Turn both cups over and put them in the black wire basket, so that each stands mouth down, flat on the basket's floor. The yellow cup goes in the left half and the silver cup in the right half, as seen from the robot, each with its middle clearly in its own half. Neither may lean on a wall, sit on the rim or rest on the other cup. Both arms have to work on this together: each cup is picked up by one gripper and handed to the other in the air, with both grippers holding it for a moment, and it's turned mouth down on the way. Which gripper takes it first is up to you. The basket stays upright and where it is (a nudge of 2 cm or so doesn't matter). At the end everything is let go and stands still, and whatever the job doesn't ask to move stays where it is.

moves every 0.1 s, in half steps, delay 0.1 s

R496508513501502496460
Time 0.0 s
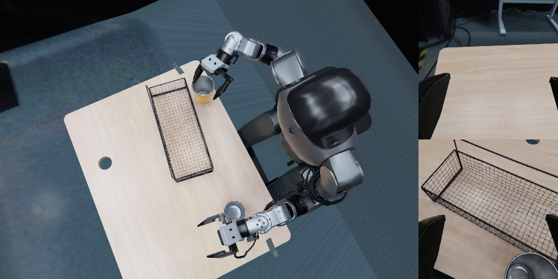C574 R497720352449558437426507566082e561703369 L495723237409531471469498595082e577716268

R494518527503504490460
R488530551506508487472
R483538566508510486491e485474537
R480544576508510486500e480470540
R489528547503506490500
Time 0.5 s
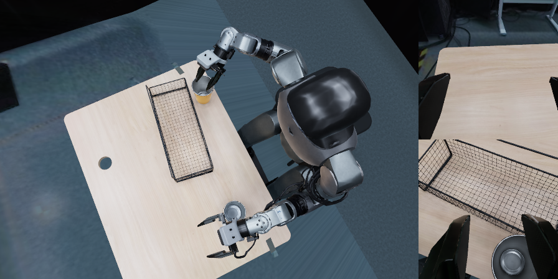C574 R495726360451565441429510570041e559701372 L495723237409531471469498595082e577716268

R487530544501508490500
R485532554503508488500
R481538567506508487500
R488532557505506489500e472478523
R491532545505506489500e477478521
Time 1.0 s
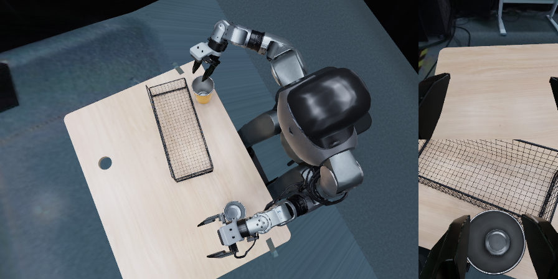C574 R492733372455570445434515574041e554698377 L495723237409531471469498595082e577716268

R493530533505506491500
R494530529503508490500
R493524525504506493500
R493518525506506493500
R494512519506504495500
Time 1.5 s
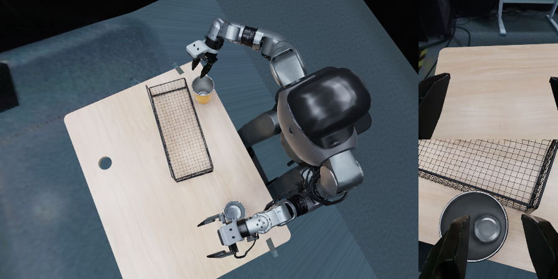C574 R491740378458575448439518577041e549695379 L495723237409531471469498595082e577716268

R494510513506502495500
R495508509506502495500
R495508509506504495500
R497508510506504495500
R496508507506504495500e491490508
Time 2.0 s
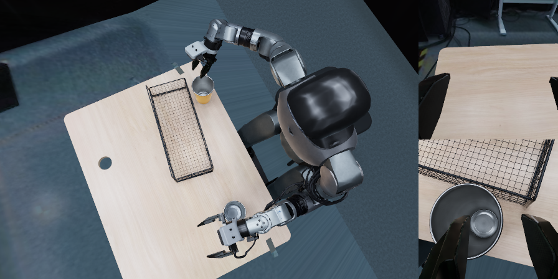C574 R490743379460577451441519578041e547695379 L495723237409531471469498595082e577716268

R496508507504504495500e493488509
R495502503
R496502505
R496496505
R496496507
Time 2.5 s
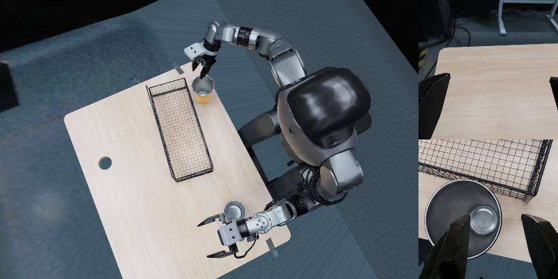C574 R491745379462580453443520580041e546694380 L495723237409531471469498595082e577716268

R494492505
R493492504
R495494503
R497496503
R497498503
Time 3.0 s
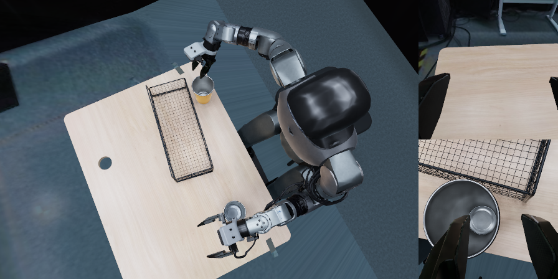C574 R490744380462580453443520580041e546694380 L495723237409531471469498595082e577716268

hold
hold
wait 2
R498512493
R495524488
R493546481
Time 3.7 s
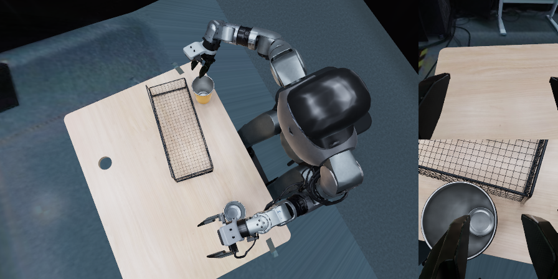C574 R489745380461579453443519580041e545695380 L495723237409531471469498595082e577716268

R493566479
R497564482
R501552490
R508534494504500495460
R508520494501498496460
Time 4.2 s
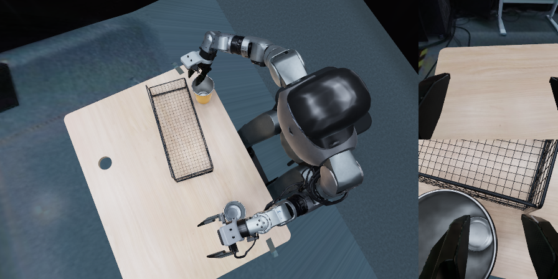C574 R486754377460579454444519581034e540698376 L495723237409531471469498595082e577716268

R508510494501498496474
R507510496501498496494
R507510498501500496494
R507510498501500498494
R507498498 L499498504508504500500
R507486498 L498496508514508502500
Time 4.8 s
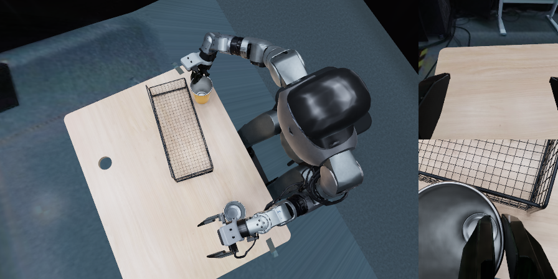C574 R487755376460579453443519580008e540698376 L495723238409531471469498595082e577716268

R504456493488500497494 L498488514526514503500
R499430489476500495494 L496480520532516505500
R495430488474500497494 L497482518527514506500
R491426474471500498494 L498484520528514504500
R493428460468500497494 L498482520528514504500
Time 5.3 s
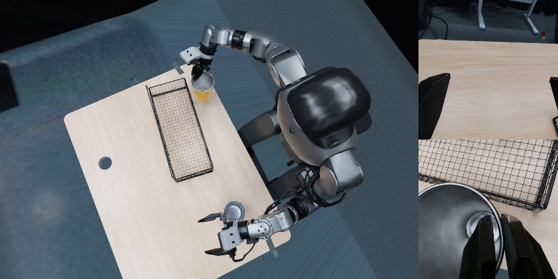C574 R488746375464576446444529578007e542695378 L494722241407533485478481596082e575716266

R490422454467500499494 L496480522530516504500
R489428445465500498494 L498482522530516504500
R489432437466500496494 L498482522530516504500
R491434431466500496494e496488507 L498486522530516504500
R489432428465500498494e496490507 L498484522530516504500
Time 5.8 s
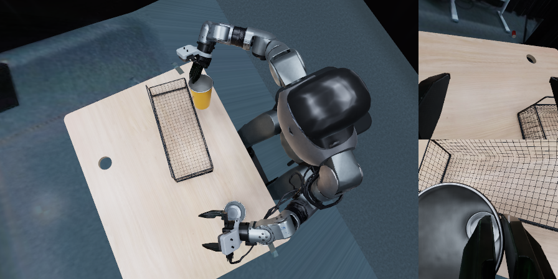C574 R486733365466563430447548570007e542694379 L494718245405532502489460591082e572715264

R490434426463498498494 L498484522530516504500
R493438423464498496494 L497482524530516504500
R492436427464498496494 L497484524530516503500
R492436427464500496494 L497482524532516503500
R491436429464500496494 L497484524532516503500
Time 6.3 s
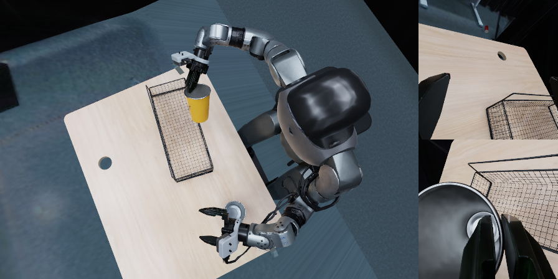C574 R484721350468546417449565556007e540694379 L493715250406527519499442581082e568714263

R494436427464500496494 L497482524532518505500
R494436427463498498494 L497482526532518505500
R495438430463498498494 L497480524530518504500
R496450426462498495494 L499478527534518506500
R495458422460498495494 L498476529536520506500
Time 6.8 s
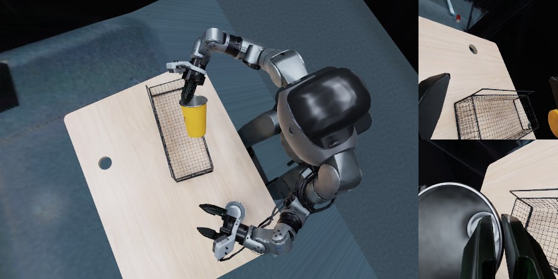C574 R482709335468526409452579539007e535699373 L492712254408520535509426566082e565713261

R498470433466498496494e491524466 L497478524531516507500e498492485
R495474432465498498494e495522465 L497476526531518507500e499492483
R495480424461498497494 L497476526534518506500
R495482430465496498494 L497478526530516504500
R495484430465496498494 L499476527531518507500
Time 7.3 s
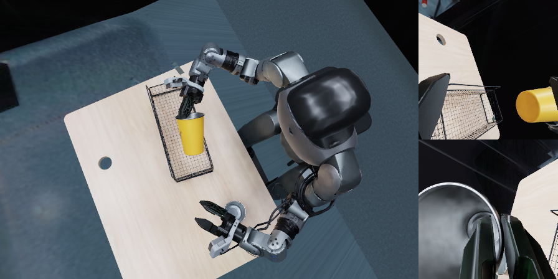C574 R481706320468504405457588518007e534705363 L492709259413508548517413546082e563711259

R494484426463496500494 L497472526533518507500
R495484430465496500494 L498474522529516506500
R494486440470498502494 L498476520527516506500e501492484
R497484445473498501494 L499478518525514507500e505492483
R501484446473496501494 L498478516523512507500
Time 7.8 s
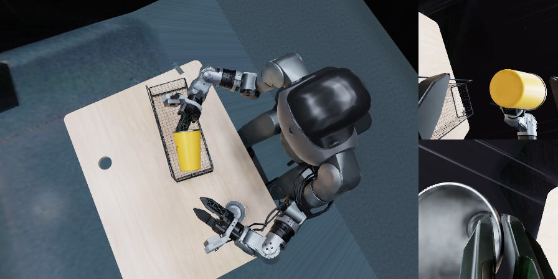C574 R479706307466484407460592499007e534709353 L491705263418495557523406526082e561710257

R501482454477496502494 L497482518522510504500
R500484463480496503494 L497482510515508504500
R502482471486496504494 L498482508511506505500
R503482474486496504494 L500482508511508505500
R503482474484494504494 L500482508513508506500e502494486
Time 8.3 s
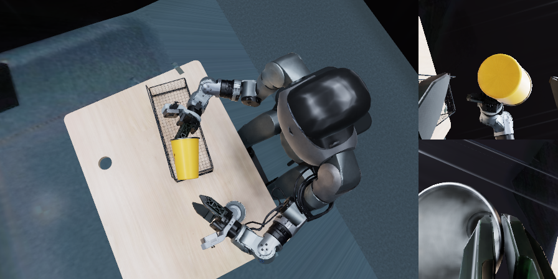C574 R478706301465475410462592489007e534710347 L491704265421488560526404514082e561709256

R503480474484494504494 L499482510515508504500e502492484
R505482474484494504494 L498482508515506504500
R505482474484496504494 L498484508515506504500
R505482474484496504494 L499486504513506504500
R504480478488496505494 L499484502511504505500
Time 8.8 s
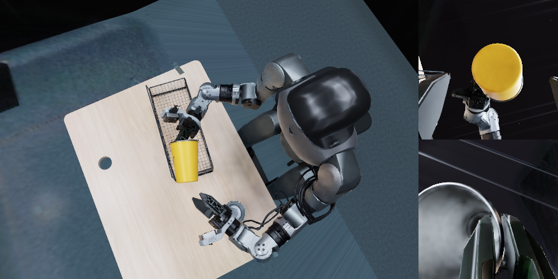C574 R477706299465469412463591483007e533710345 L491703267425482563527404504082e561708254

R505480483490494505494 L498486499509504505500
R506480485493494504494 L498486501507504504500
R506480485493494504494 L498488499505502504500
R506480487494494505494 L499492498
R506478485494494507494 L499490498
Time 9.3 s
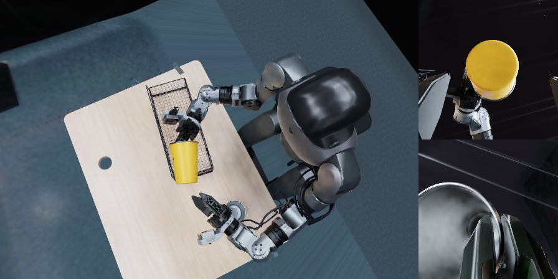C574 R477706298465467413463591481007e533710344 L491702268426478564528404499082e560708254

R507482490494496505494 L498492499
R504488495495498503494 L498492499
R501494496 L499494498e504496493
L501494498e504496493
hold
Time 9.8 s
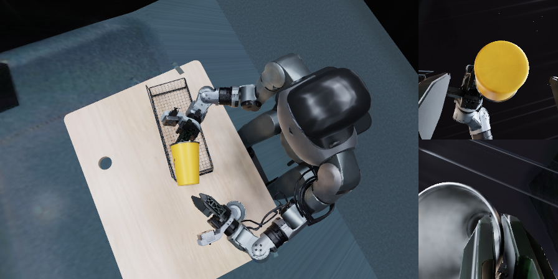C574 R478704296467464413461589477007e533710344 L491701268427477564529404499082e560707253

hold
hold
hold
hold
hold
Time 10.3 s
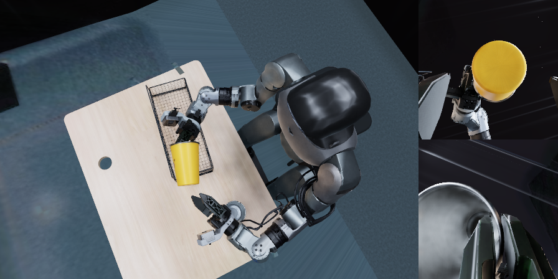C574 R478704296467464413462590477007e533710344 L491701268427476564529404498082e561707253

L491498508
L485494516502500501500
L478490527
L479488531
L481488530
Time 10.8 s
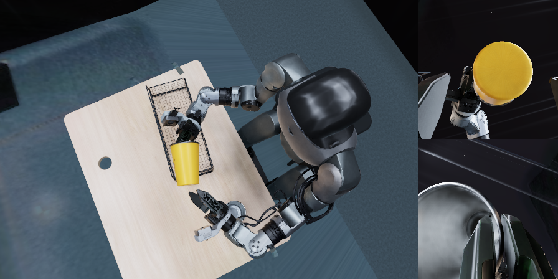C574 R478704296467464413462590477007e533710344 L488701271427476564528404497082e559708255

L485488523
L487490517
L490490514
L490490514
L491490516
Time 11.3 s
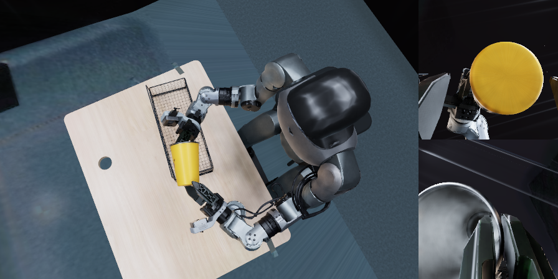C574 R478704296467464413462590477007e533710344 L486700276426477564528404497082e557709258

L491490516
L492492514
L495492509501500502460
L496494505501500502460
L498494506499500502460
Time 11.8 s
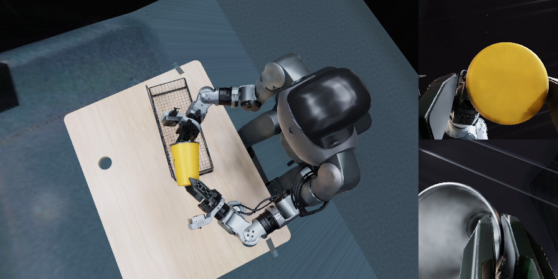C574 R478704296467464413462590477007e533710344 L484699278426476563529404497065e557709260

L499498504500502500460
L499498504500502500460
L499500504500502500460
L499500504
L499500504
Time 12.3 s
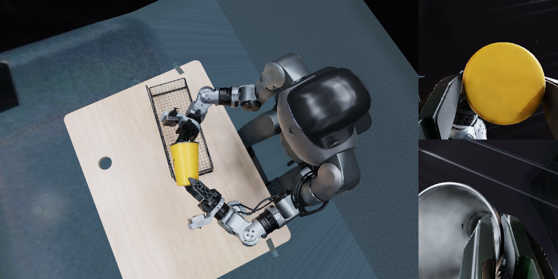C574 R478704296467464413461589477007e533710344 L484699278426475563529404497061e556709260

hold
hold
R502500501500500500534
R502500501500500500534
R498500501502502501525
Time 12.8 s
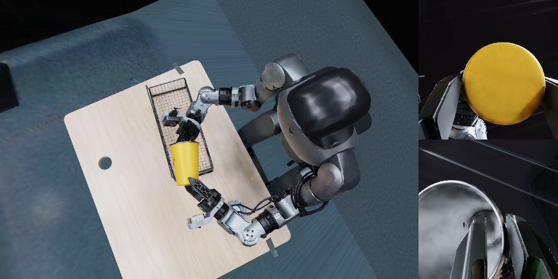C574 R478703296468463413462589476024e533710344 L484699278427476563529404497061e556709260

R498502501502502501507
R498504501
R499502502
hold
R502506515
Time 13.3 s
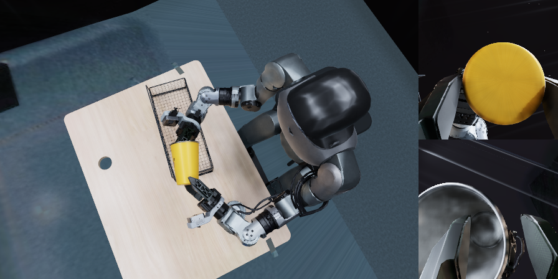C574 R478703296467463413461589477040e533710344 L484699278427476564529404497061e556709260

R505508526
R510512551 L500498500
R511514570 L500498500496500501490
R507510556
R506508558 L500500508482502503490
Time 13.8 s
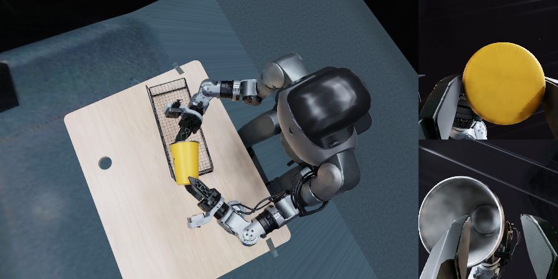C574 R480705304468464412461589478040e534710349 L484699278427476564529404497061e556709260

R510512567 L500502515472506504490
R508512559 L501504513474506503490
R508512560 L499504518470506504490
R509514569 L501504527463506504490
R506514560 L500502523468504503490
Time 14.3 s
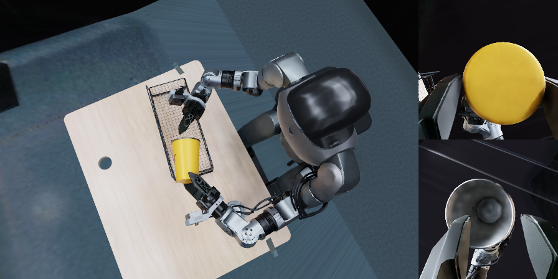C574 R482707317468463413461589476040e535709356 L484699281430486570532406513061e555707258

R508514552 L500504523465506505490
R509514557 L498506529461508505490
R505514547 L498506535453508505490
R502510530 L498508537451508505490
R500506515e500488521 L498506535450508507490
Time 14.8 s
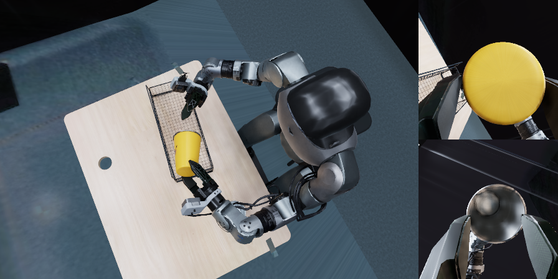C574 R484709327468462413461589476040e535706363 L484699288434504575537415537061e553705258

R499504510e500488521 L498508535450508507490
R498502508 L497510532450508507490
R498502506 L497510532450508507490
R497502510 L497522532453508505490
R497502510 L497534532453508505490
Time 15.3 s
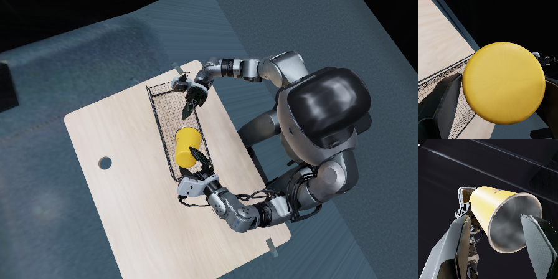C574 R484710328468463413461589476040e535705365 L483700296439528574546436561061e548702258

R498502506 L495556532452506507490e493492496
L494570529452506507490e498496499
L494552519467502507490
Re499492512 L493554517469502506490
Re498490514 L493560519467504507490
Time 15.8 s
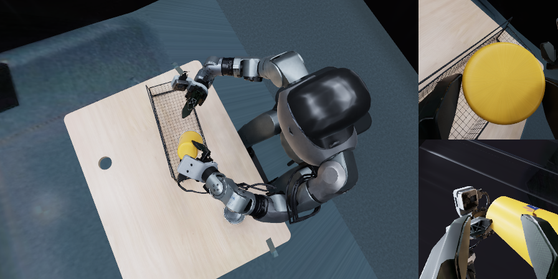C574 R484710329467464413461589477040e535705365 L483711302443548566552459575061e546700258

L491560516469502506490
R501500496 L491566516465502507490
L489570516460504509490
L491554508469502508490
L491548504469502508490
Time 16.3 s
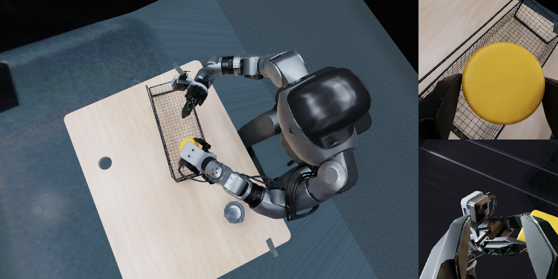C574 R484710328467463413461589477040e535704367 L484725308445561556558480579061e545701261

L489550501464502508490
L490564499466502509490
L490570493473500507490
L490568491486498506490
L493562494493498504490
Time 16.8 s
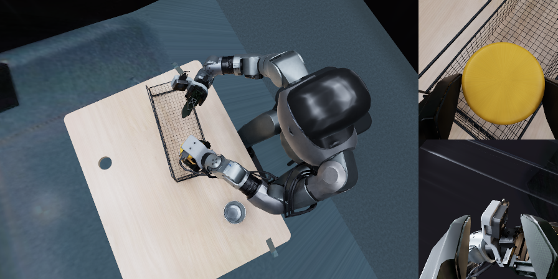C574 R484710328467463413461589477040e535703367 L483738309444570545561498579061e545702264

L493552494
Re497492510 L491530495
Re497492510 L493526494
L493524496
L495524496
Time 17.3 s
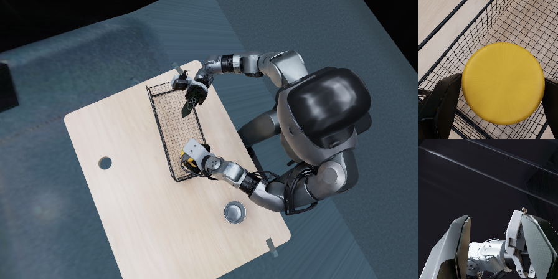C574 R484710329467464413461589477040e535702368 L483747308444570543561500579061e546704266

L495520496
L495518494
L496514499
L496508499
L496508499
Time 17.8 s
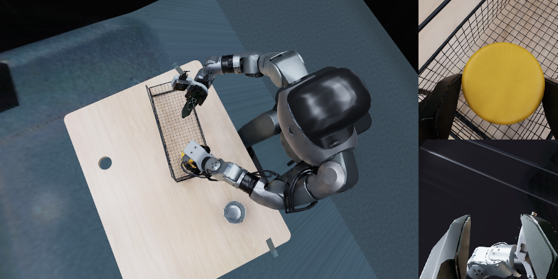C574 R484710328467463413461589477040e535702368 L483751308443570543561500579061e546705268

L497510497
L497514497
L497512497
L499510496
L502510494
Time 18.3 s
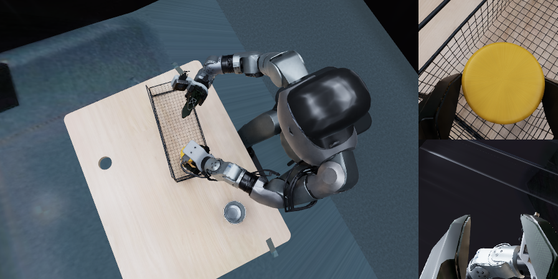C574 R484710328467463413461589477040e535702368 L482752309442569544561500579061e546705268

L502510492
L502510492
L502510492
L502508492
L504508495
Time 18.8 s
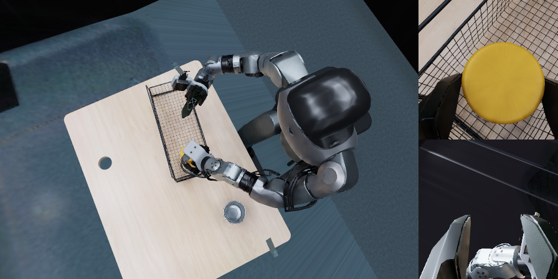C574 R484710328467463413461589477040e535702368 L482752309442569544561501579061e546705269

L504508493
L504508493
L502506494
L501504496
L501504496
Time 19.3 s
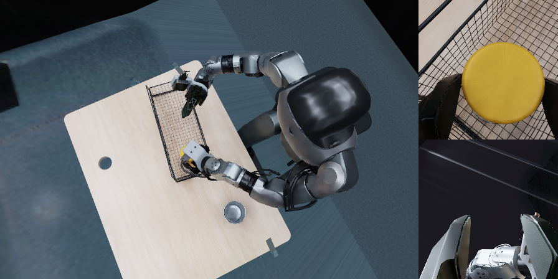C574 R484710328467463413461589477040e535702368 L482752309442568544561501579061e546705269

hold
L501502498501500498521
L501502498501500498521
L500498500500500500518
L489480516504502507500
L489480516504502507500
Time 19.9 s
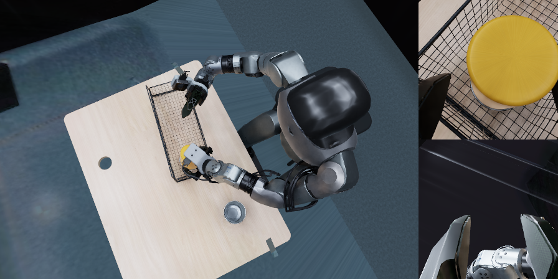C574 R484710328467463413461589477040e535702368 L484755307444572541560501580081e547705269

L493488509503502505500
L494490505
L499486502
L506482495
L516466488
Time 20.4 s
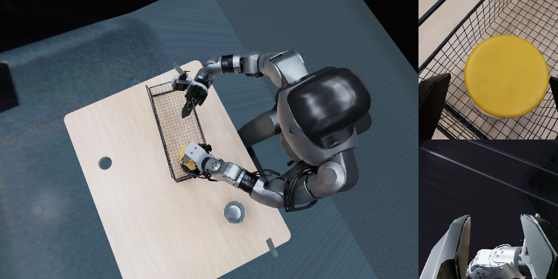C574 R484710329467463413461589477040e535702368 L483752308442569543561502579081e547705268

L525450484
L536440477504498495500
L541436474504496495500
L548452457504490493460
L550472442505484491460
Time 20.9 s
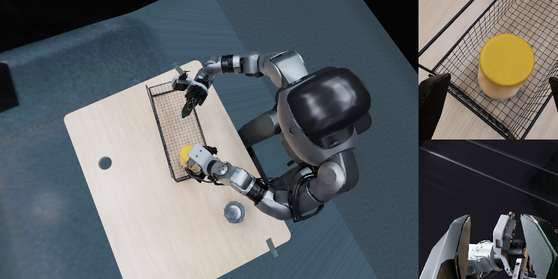C574 R484710329467463413461589477040e535702368 L488741302442570541559502581074e551705260

L543482446504484493472
L539486445504484493491
L541494437504482493500
L546500428505480491500
L529498456504488495500
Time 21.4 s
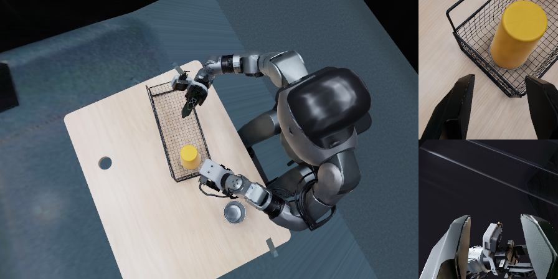C574 R484710329467463413461589477040e535702368 L497738289441572535548497588040e560706253

L527494456504488495500
L535500443502486492500
L547502430505482491500
L530500454504488495500
L529500456504488495500
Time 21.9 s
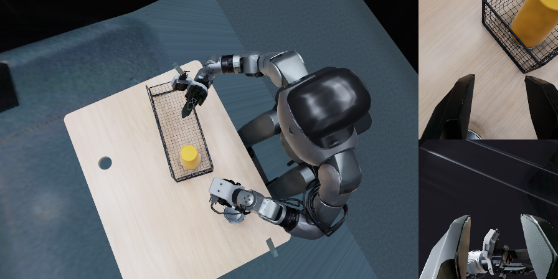C574 R484710329467463413461589477040e535702368 L504738277440574529538494592040e570705247

L536504446504486495500
L548508428502482492500
L528500452503488497500
L525506455505488497500
L532518445506486495500
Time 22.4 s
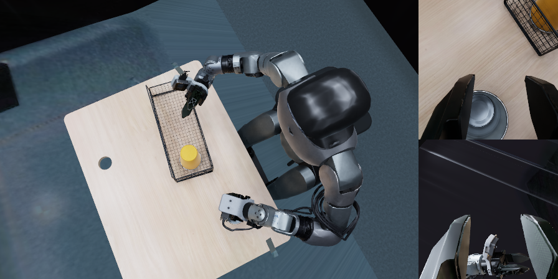C574 R484710329467463413461589477040e535702368 L511739266440576525529492595040e579703244

L543528431502482492500
L527518443501484496500e534492499
L521522450499484496500
L521526456500484494500
L525532457500486492500
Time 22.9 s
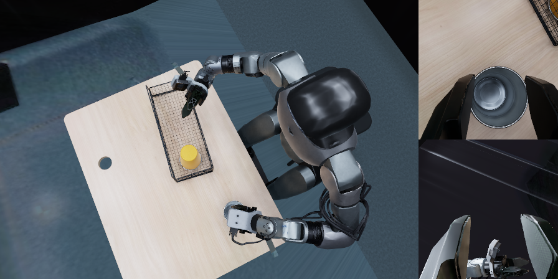C574 R484710329467463413461589477040e535702368 L517743256440577521519488597040e586701243

L522526460500488494500
L520524466500488494500
L515516475499492496500
L514518481500490494500
L513520485500488494500
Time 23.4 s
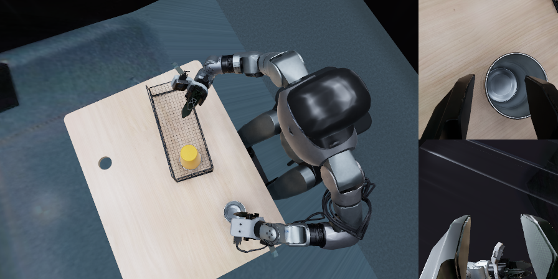C574 R484710329467463413461589477040e535702368 L519747251440578518513486598040e589701244

L513524485498486491500
L515526485498486491500
L516524488500488492500
L513518489500490492500
L513516489500492494500
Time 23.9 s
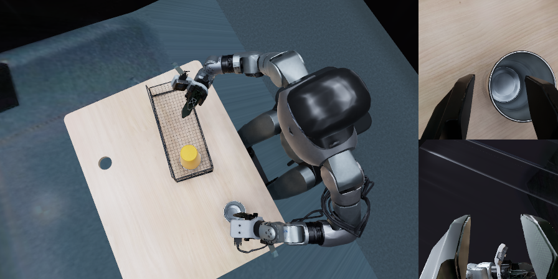C574 R484710329467463413461589477040e535702368 L520749250441579514505486599040e589703245

L513514491500494494500
L510510493499496496500
L511508491
L510508493
L510508493
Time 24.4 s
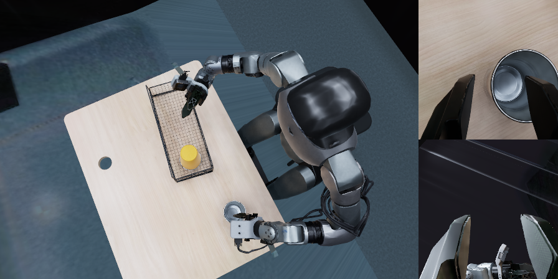C574 R484710329467463413461589477040e535702368 L520750250441580513503486599040e589703246

L509506492
L506504495
L503502497
hold
hold
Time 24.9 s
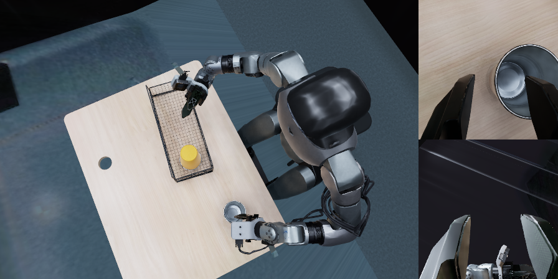C574 R484710329467463413461589477040e535702368 L521751249442581512502486599040e589703246

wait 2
L497508503
L492518506
L485538510
L480554513
L483552510
L488546507
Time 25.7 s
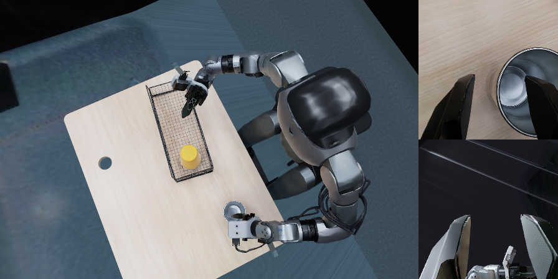C574 R484710329467463413461589477040e535702368 L519758250442581512501486599040e586705247

L492526506500504500460
L496512507500504500460
L498502506500504500474
L496500505500502500493
L496500505500502500493
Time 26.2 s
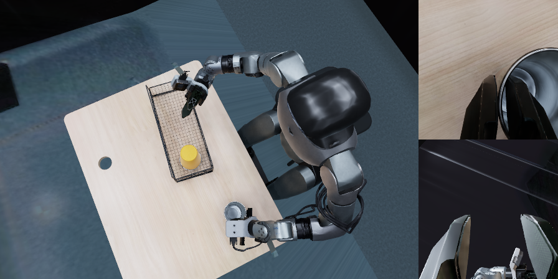C574 R484710329467463413461589477040e535702368 L518762250443581512501486599007e584707249

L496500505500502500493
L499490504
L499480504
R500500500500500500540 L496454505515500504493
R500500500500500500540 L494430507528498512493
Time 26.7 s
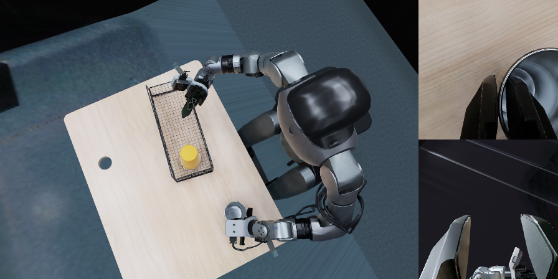C574 R484710329467463413461589477047e535702368 L518761250443581512502487599007e584706248

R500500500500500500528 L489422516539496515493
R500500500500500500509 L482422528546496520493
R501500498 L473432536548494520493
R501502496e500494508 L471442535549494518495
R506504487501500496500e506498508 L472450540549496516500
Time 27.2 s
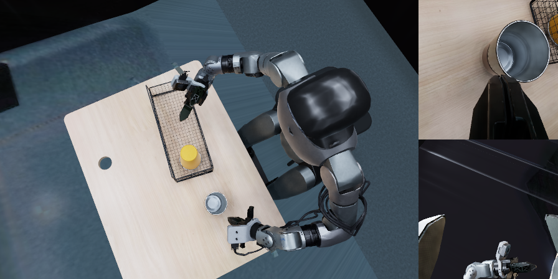C574 R484710328467464413461589477081e535702368 L515747254434569532502460592000e586704246

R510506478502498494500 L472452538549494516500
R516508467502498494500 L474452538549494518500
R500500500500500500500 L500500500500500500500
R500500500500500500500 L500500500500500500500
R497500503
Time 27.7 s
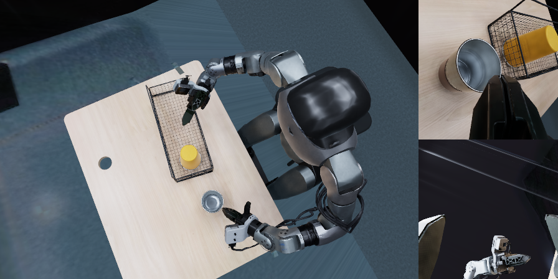C574 R485711326467466412463591479081e536702369 L511741260429555544503439580000e585706248

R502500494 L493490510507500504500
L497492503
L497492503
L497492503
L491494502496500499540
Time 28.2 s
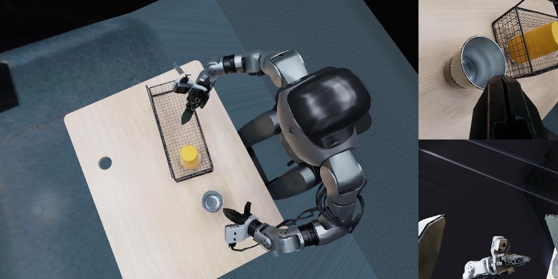C574 R485711326467467412463591480081e536702369 L511741260429555544503440580000e584706248

L485494500487500496540
L473500501471502492529
L466506503462504487510
L466520503461506485500
L478532498465504486500
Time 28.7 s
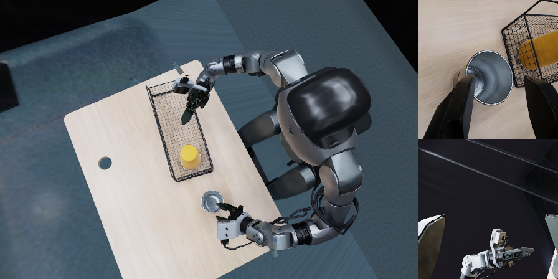C574 R485711326467467412463591480081e536702369 L505740260431564535502454589039e579706247

L488536499471504485500
L493528496478502490500
L495522496479502492500
L499522498481502493500
L498522499481502493500
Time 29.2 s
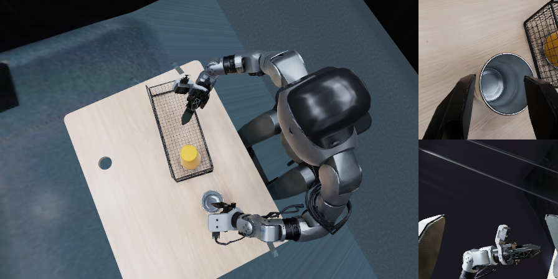C574 R485711326467467412463591479081e536702369 L502745260437574524501470596039e573707248

L499520498479502492500
L499520498481502493500
L501516498485502494500
L501512498488502497500
L501506498492502498500
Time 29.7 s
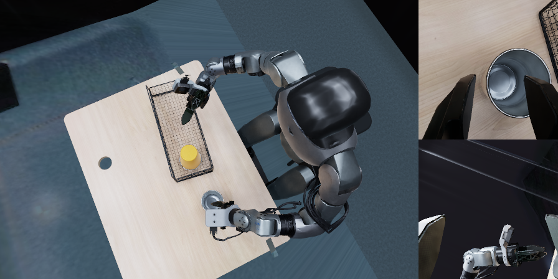C574 R485711326467467412463591479081e536702369 L502749260441579516501481598039e571707249

hold
hold
hold
hold
hold
hold
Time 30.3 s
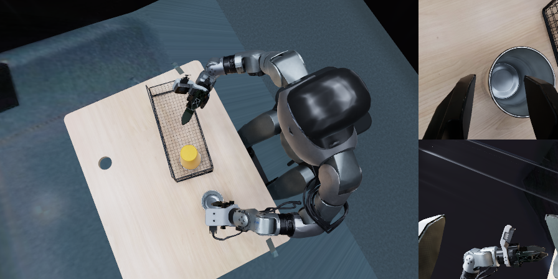C574 R485711326467467412463591479081e536702369 L502750259441580514502483599039e570707250

hold
L496510501
L491522502
L483542501
L479556502
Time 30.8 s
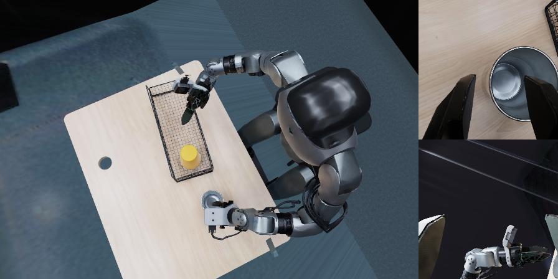C574 R485711326467467412463591479081e536702369 L501752260442580514502484599039e569708250

L483554501
L488544499
L492526498498500501461
L496512499499500502461
L498502499499500502475
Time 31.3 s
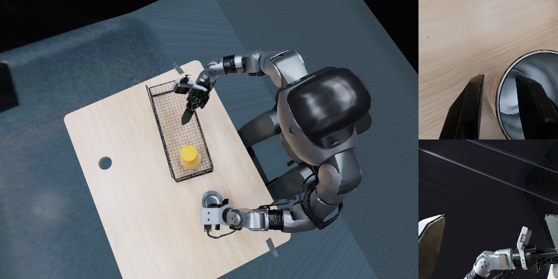C574 R485711326467467412463591479081e536702369 L498761260442580514502484599016e566709253

L498498501500500500493
L498498501500500500493
L499500502500500500493
L500490500
L498478499502500501493
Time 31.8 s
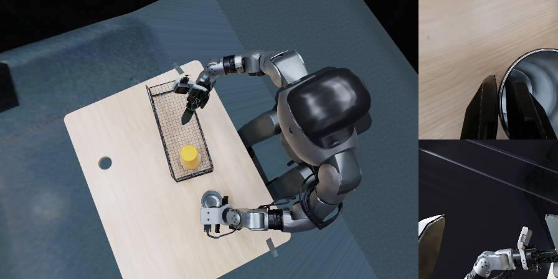C574 R485711326467467412463591479081e536702369 L498761260442580513502485599007e566709253

L499452504515498506493
L496430505528496510493
L494420513539496515493
L494418521546496515493
R501502496 L495430526549496516493
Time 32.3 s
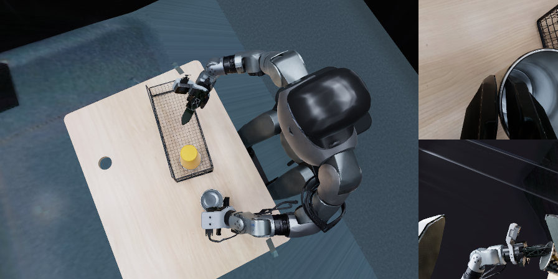C574 R485711326467467412463591479081e536702369 L498751260438575523501471596007e568708250

R504502493 L494436527549494518493
R507506483501500496500 L494444527549494518493
R509508476 L492442527549494518493
R511506470501498496500 L492440529550494521493
R513508468502498494500 L493442525551494519493
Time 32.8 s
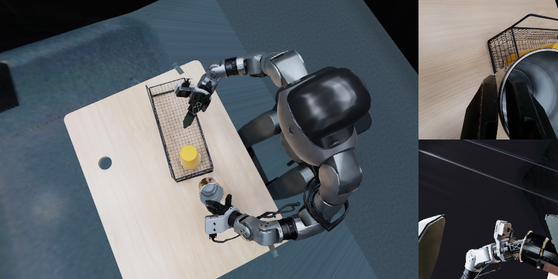C574 R486713323466468411465592480081e538704368 L497740266429556543502440580007e572708251

R516510465502498494500 L493442525551494519493
R517510461500498494500 L493442525551494519493
R517510463500498494500 L495448524549494518493
R517510463 L496448522549494518493
R517510463502498494500 L496460522549494518493
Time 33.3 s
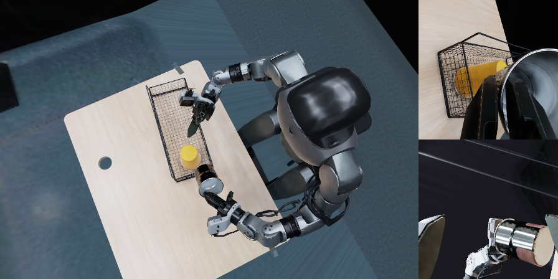C574 R489715316465471411470593481081e541706366 L496730272422530555507417555007e573711254

R517510461 L496470522551494519493
R517510463502496494500 L496480520549494518493
R516508465 L497486518546494515493
R514508473 L498490514534496512493
R513506477501498496500 L501494513528496510493
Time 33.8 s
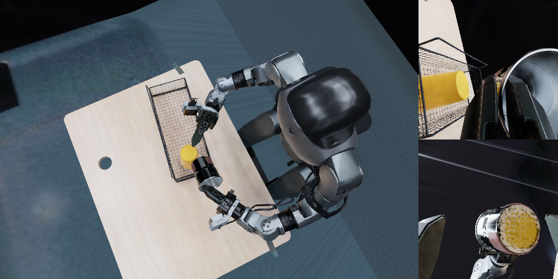C574 R492717309465473411473595482081e544708363 L495725276418501557516405525007e574713259

R510508478 L501494513526498510493
R510506480 L501494513524498509493
R509504482 L501496511519498506493
R509502482501498498500 L501494511517498507493
R509502482 L502496509519500507493
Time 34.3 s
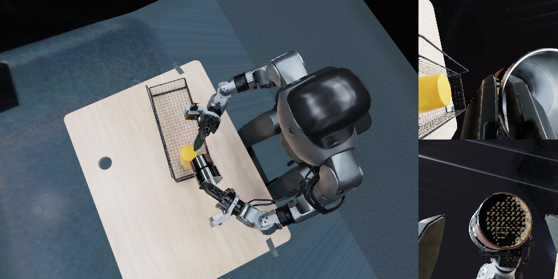C574 R493719306464474410475595483081e545709361 L495724278416488553521403510007e573714262

R511502484499496498500 L502496509521500506493
R511504484499496496500 L501498511521500506493
R508502488 L502494509515500506493
R507500490 L500496506507500504493
R507498491 L501496504
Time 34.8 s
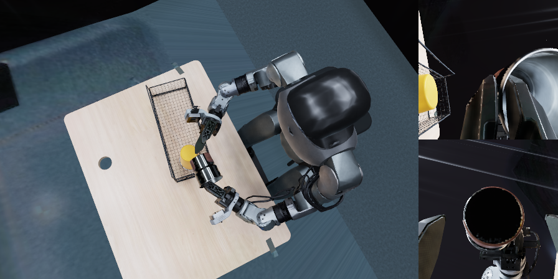C574 R494719304464476410477596484081e546709361 L495724280416479550524403499007e572715264

R506498493 L501496504
R506498493 L501496504
R506498493 L501496504
R504498495 L501496504
L501496502
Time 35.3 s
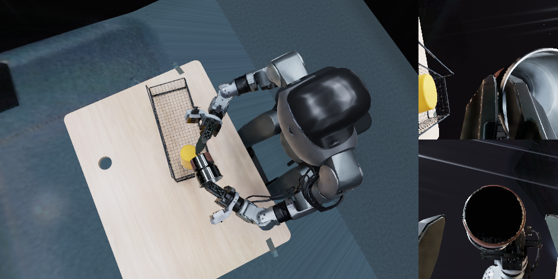C574 R495719303465475410477596483081e546709360 L495724280417478551525403499007e572715264

hold
hold
hold
hold
hold
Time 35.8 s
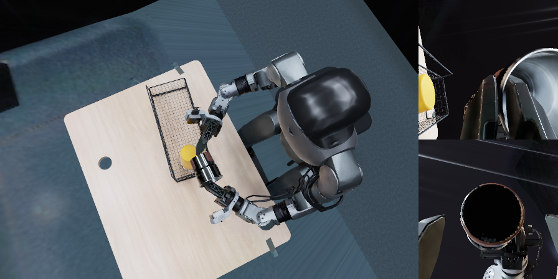C574 R495719303465475410477596483081e546710360 L495724280417477551525403498007e572715264

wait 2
R501496490500506500500
R501494482500512500500
R501488469499512502500
R499490466501508502500
R501492467
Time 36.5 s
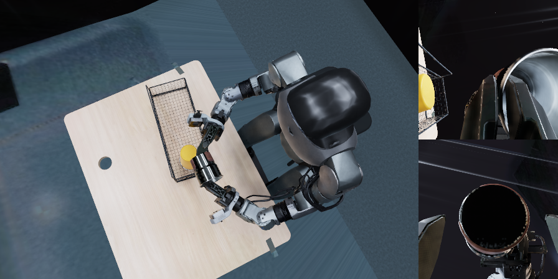C574 R495718299460475412477596483081e549711358 L495724280417477551525403498007e572715264

R502496471
R503496476
R502498480
R501496484
R502498484
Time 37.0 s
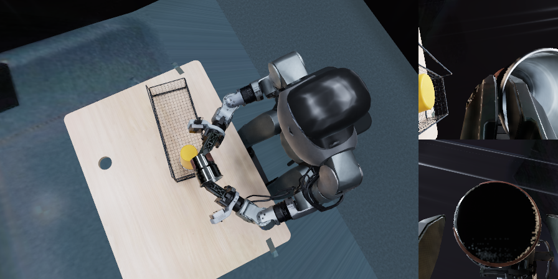C574 R495717294459475412477596483081e550712354 L495724280417477551525403498007e572715264

R502498486
R502498486
R502496484
R503498488
R502498492501500502460
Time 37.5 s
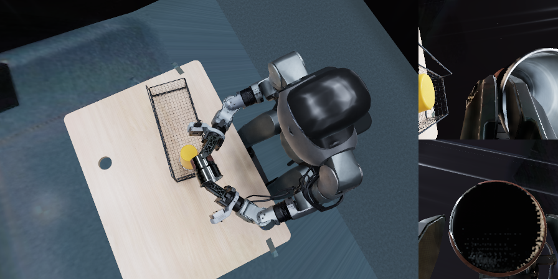C574 R495717291459475412477596484081e549712353 L495724280417477551525403498007e572715264

R501498496501500502460
R503498497501500502460
R503498497501500502460
R503500497499500502460
R501500496499498502460
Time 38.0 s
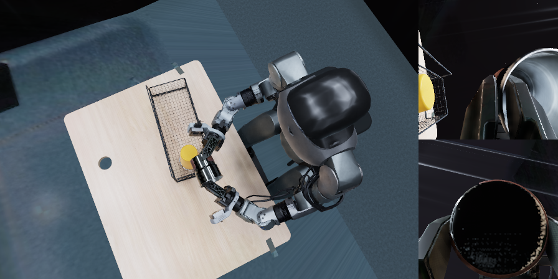C574 R495716291458475412476596484065e550712353 L495724280417477550525403498007e572715264

hold
hold
hold
hold
L500502500500500500533
L500502500500500500533
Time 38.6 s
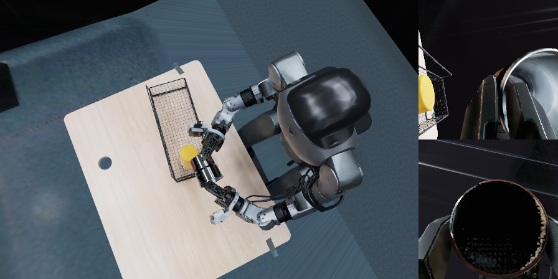C574 R495717291459475412476596484065e549712352 L495724280417477550526403498011e572715264

L500502500500500500525
R499498504 L500502500500500500507
hold
hold
hold
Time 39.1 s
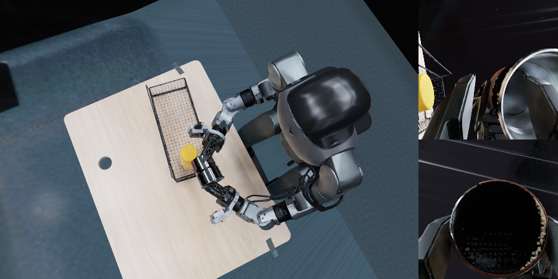C574 R496717290460475412476596484065e549712352 L495724280417477550525403498039e572715264

hold
L509502490
L518502480
R497500503502502501490 L536508462
R497502503504502501490 L550508448
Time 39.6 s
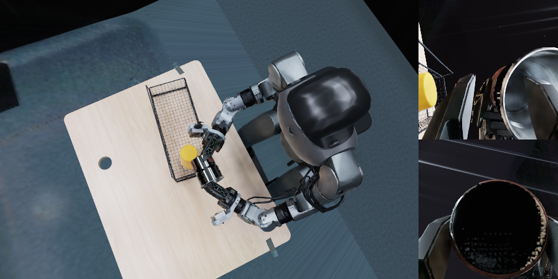C574 R495716290460475412476596483065e549712353 L497725278417478551525403499039e573715263

L539502459
R494502515517502505490 L540502455
R488504528531502509490 L546504449
R490500522525502507490 L537506457
R482498532526502510490 L525504472
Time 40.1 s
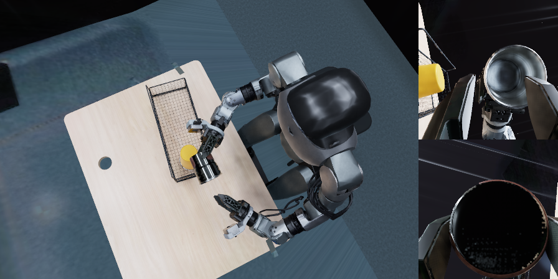C574 R494717293459484410473596495065e549711356 L506726269417477551526403499039e578713258

R475500551534504512490 L519502478
R467502570542504514490 L516504482
R464498573542506514490 L510504488
R461500576544506515490 L504504493
R461498578543508517490 L504504493
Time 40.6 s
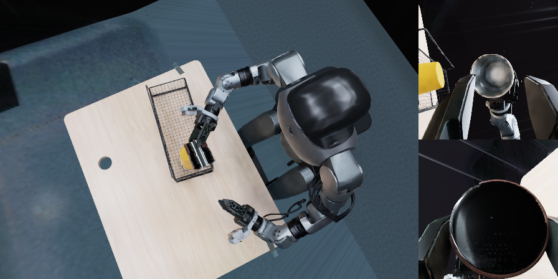C574 R489718305459506409464591522065e546707365 L509726266417476551526404497039e579712256

R458500580545508517490 L504502493
R458498582545508517490 L504502493
R455502583545508517490 L502502494
R457504585545508517490
R457514585545508517490
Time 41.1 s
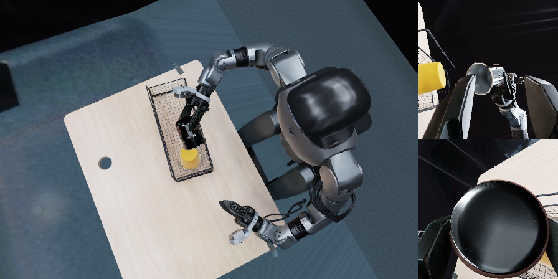C574 R482719321455530416455573551065e542699375 L509727265417477550525403498039e580712256

R456524587545510517490
R465520565532510513490
R463524562530508513490
R462534566533508514490
R465534565533508514490
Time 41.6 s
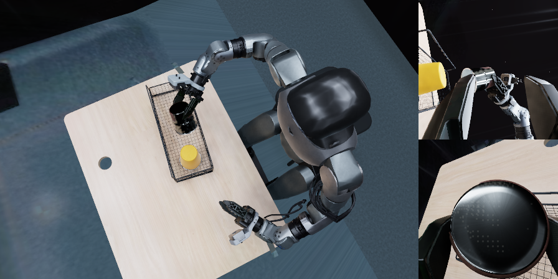C574 R476724334450547427451553569065e540695379 L509727265417477550525403498039e580712256

R465536565533506516490
R461538570535506516490
R464536567533506514490
R465536563537506515490
R465538565543506518490e492508491
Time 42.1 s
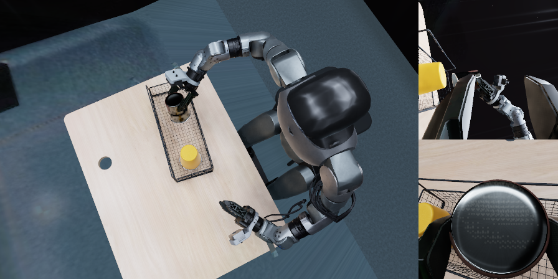C574 R471734345445558440449533579065e539694379 L509727265417477550525403498039e580712256

R469550558546508520490e496518484
R474558547546508520490
R485568531533504514490
R485564523520502510490
R490558520513502506490
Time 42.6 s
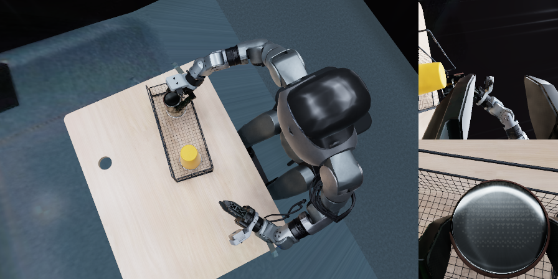C574 R468747352437565457449507586065e538698375 L509727265417477550525403498039e580712256

R493536519509502505490
R494528515507502504490
R492526514505502504490
R493528510
R494524513
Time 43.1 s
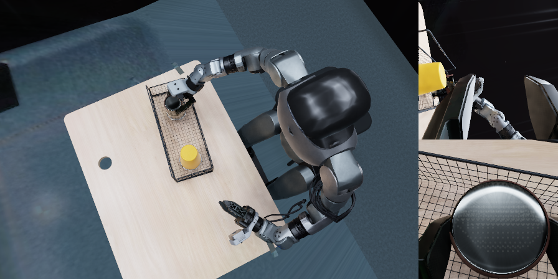C574 R467756352437566459449504586065e536701371 L509727265417477550525403498039e580712256

R495520511
R494514513
R495510511
R495506511
R495508509
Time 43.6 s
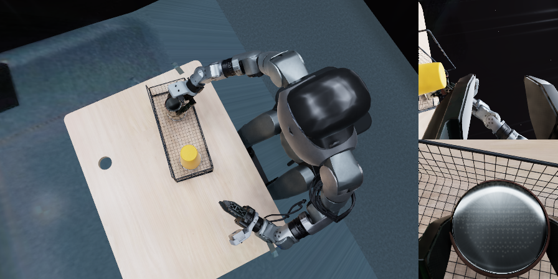C574 R467760353436566460450504586065e534702368 L509727265417477550525403498039e580712256

R493510509
R493510509
R496506507
R498504508
R498504508
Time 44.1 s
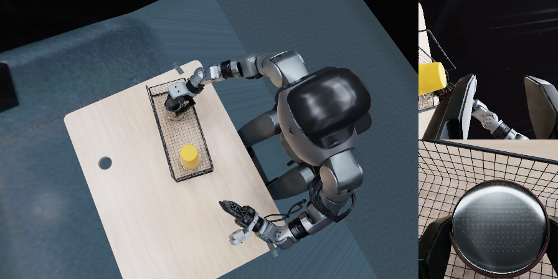C574 R467761353436565460449503586065e533703367 L509727265417477550525403498039e580712256

R498504508
R500504508
R500504508
R500502508
R500502506
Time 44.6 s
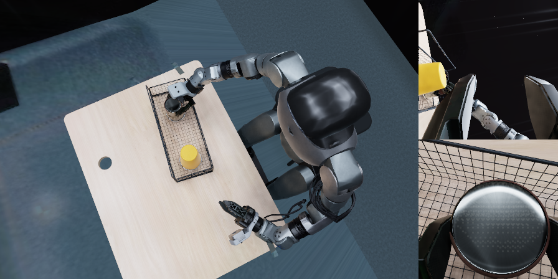C574 R466761353435565460449502586065e533703367 L509727265417477550525403498039e580712256

R500502506
R500502506
R501502504
R503502505
R501502504
hold
R503502503
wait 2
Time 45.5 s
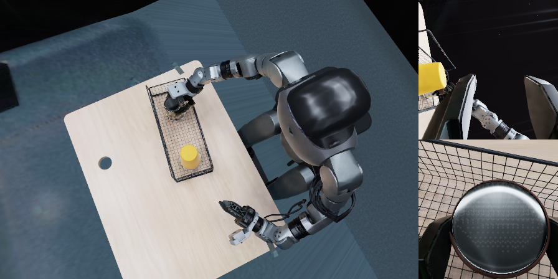C574 R466761353435565460449502586065e532703366 L509727265417477550525403498039e580712256

hold
hold
R501502502500500500518
R501502502500500500518
R500500500500500500515
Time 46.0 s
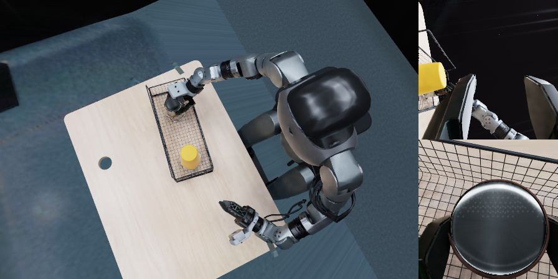C574 R467762354436567462450502587073e533703367 L509727265417477550525403498039e580712256

R491490489496498505500
R491490489496498505500
R493492494
R495496494
R504482499
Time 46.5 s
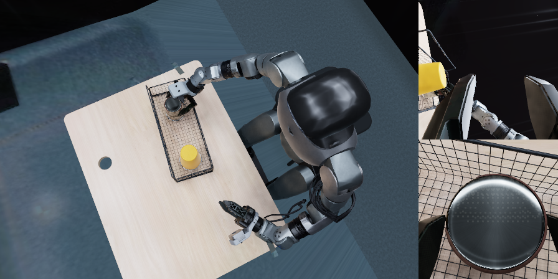C574 R467762354436566462450501587081e534702367 L509727265417477550525403498039e580712256

R511466505
R527436514
R534410518
R533402522
R525402522
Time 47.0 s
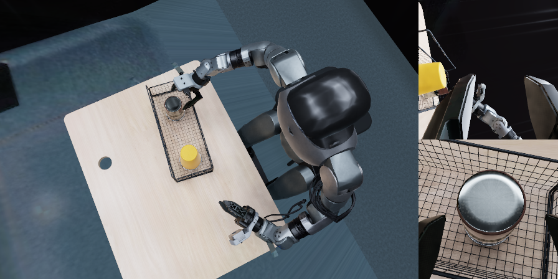C574 R473752358436567462450501586081e542699375 L509727265417477550525403498039e580712256

R509434519
R500462515
R494482513
R497490518
R498494516
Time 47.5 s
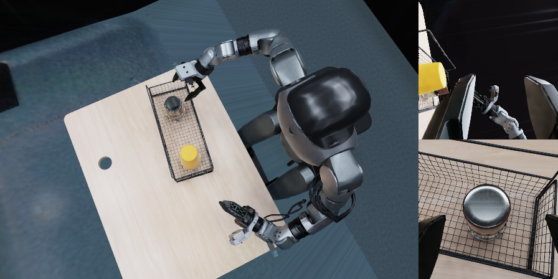C574 R475741361436565460449502586081e546693381 L509727265417477550525403498039e580712256

R500498515
R499496510
R499496510
R499498510
R501498511
R500498508
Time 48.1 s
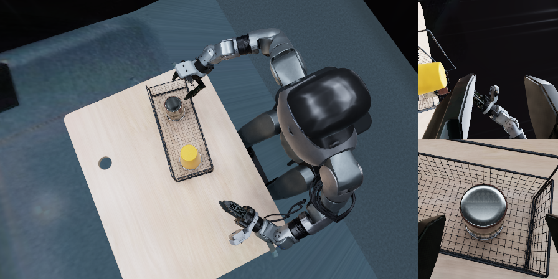C574 R475741362435565461449502586081e546693381 L509727265417477550525403498039e580712256

R499498504
hold
hold
hold
hold
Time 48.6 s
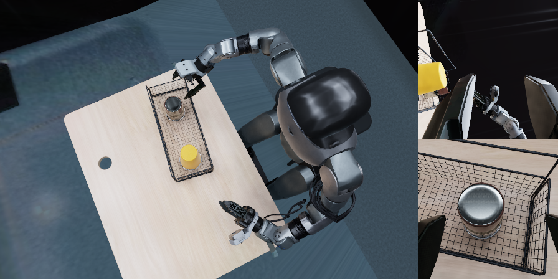C574 R475741363435565461450502587081e546692381 L509727265417477550525403498039e580712256

hold
hold
hold
hold
hold
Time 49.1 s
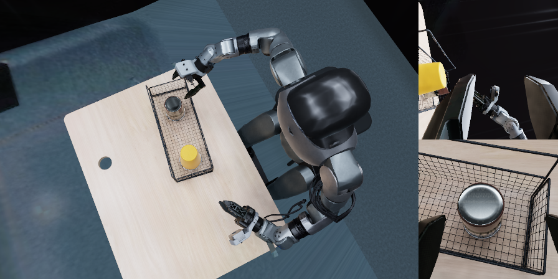C574 R475741363435566461450502587081e546692381 L509727265417477550525403498039e580712256

hold
hold
hold
hold
hold
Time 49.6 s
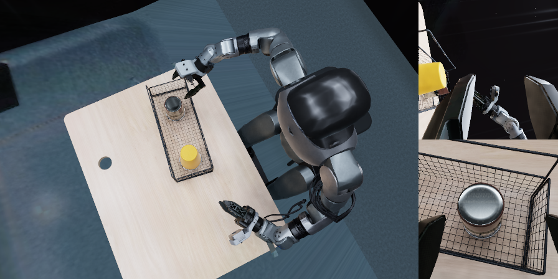C574 R475741363435566461450502587081e546692381 L509727265417477550525403498039e580712256

done
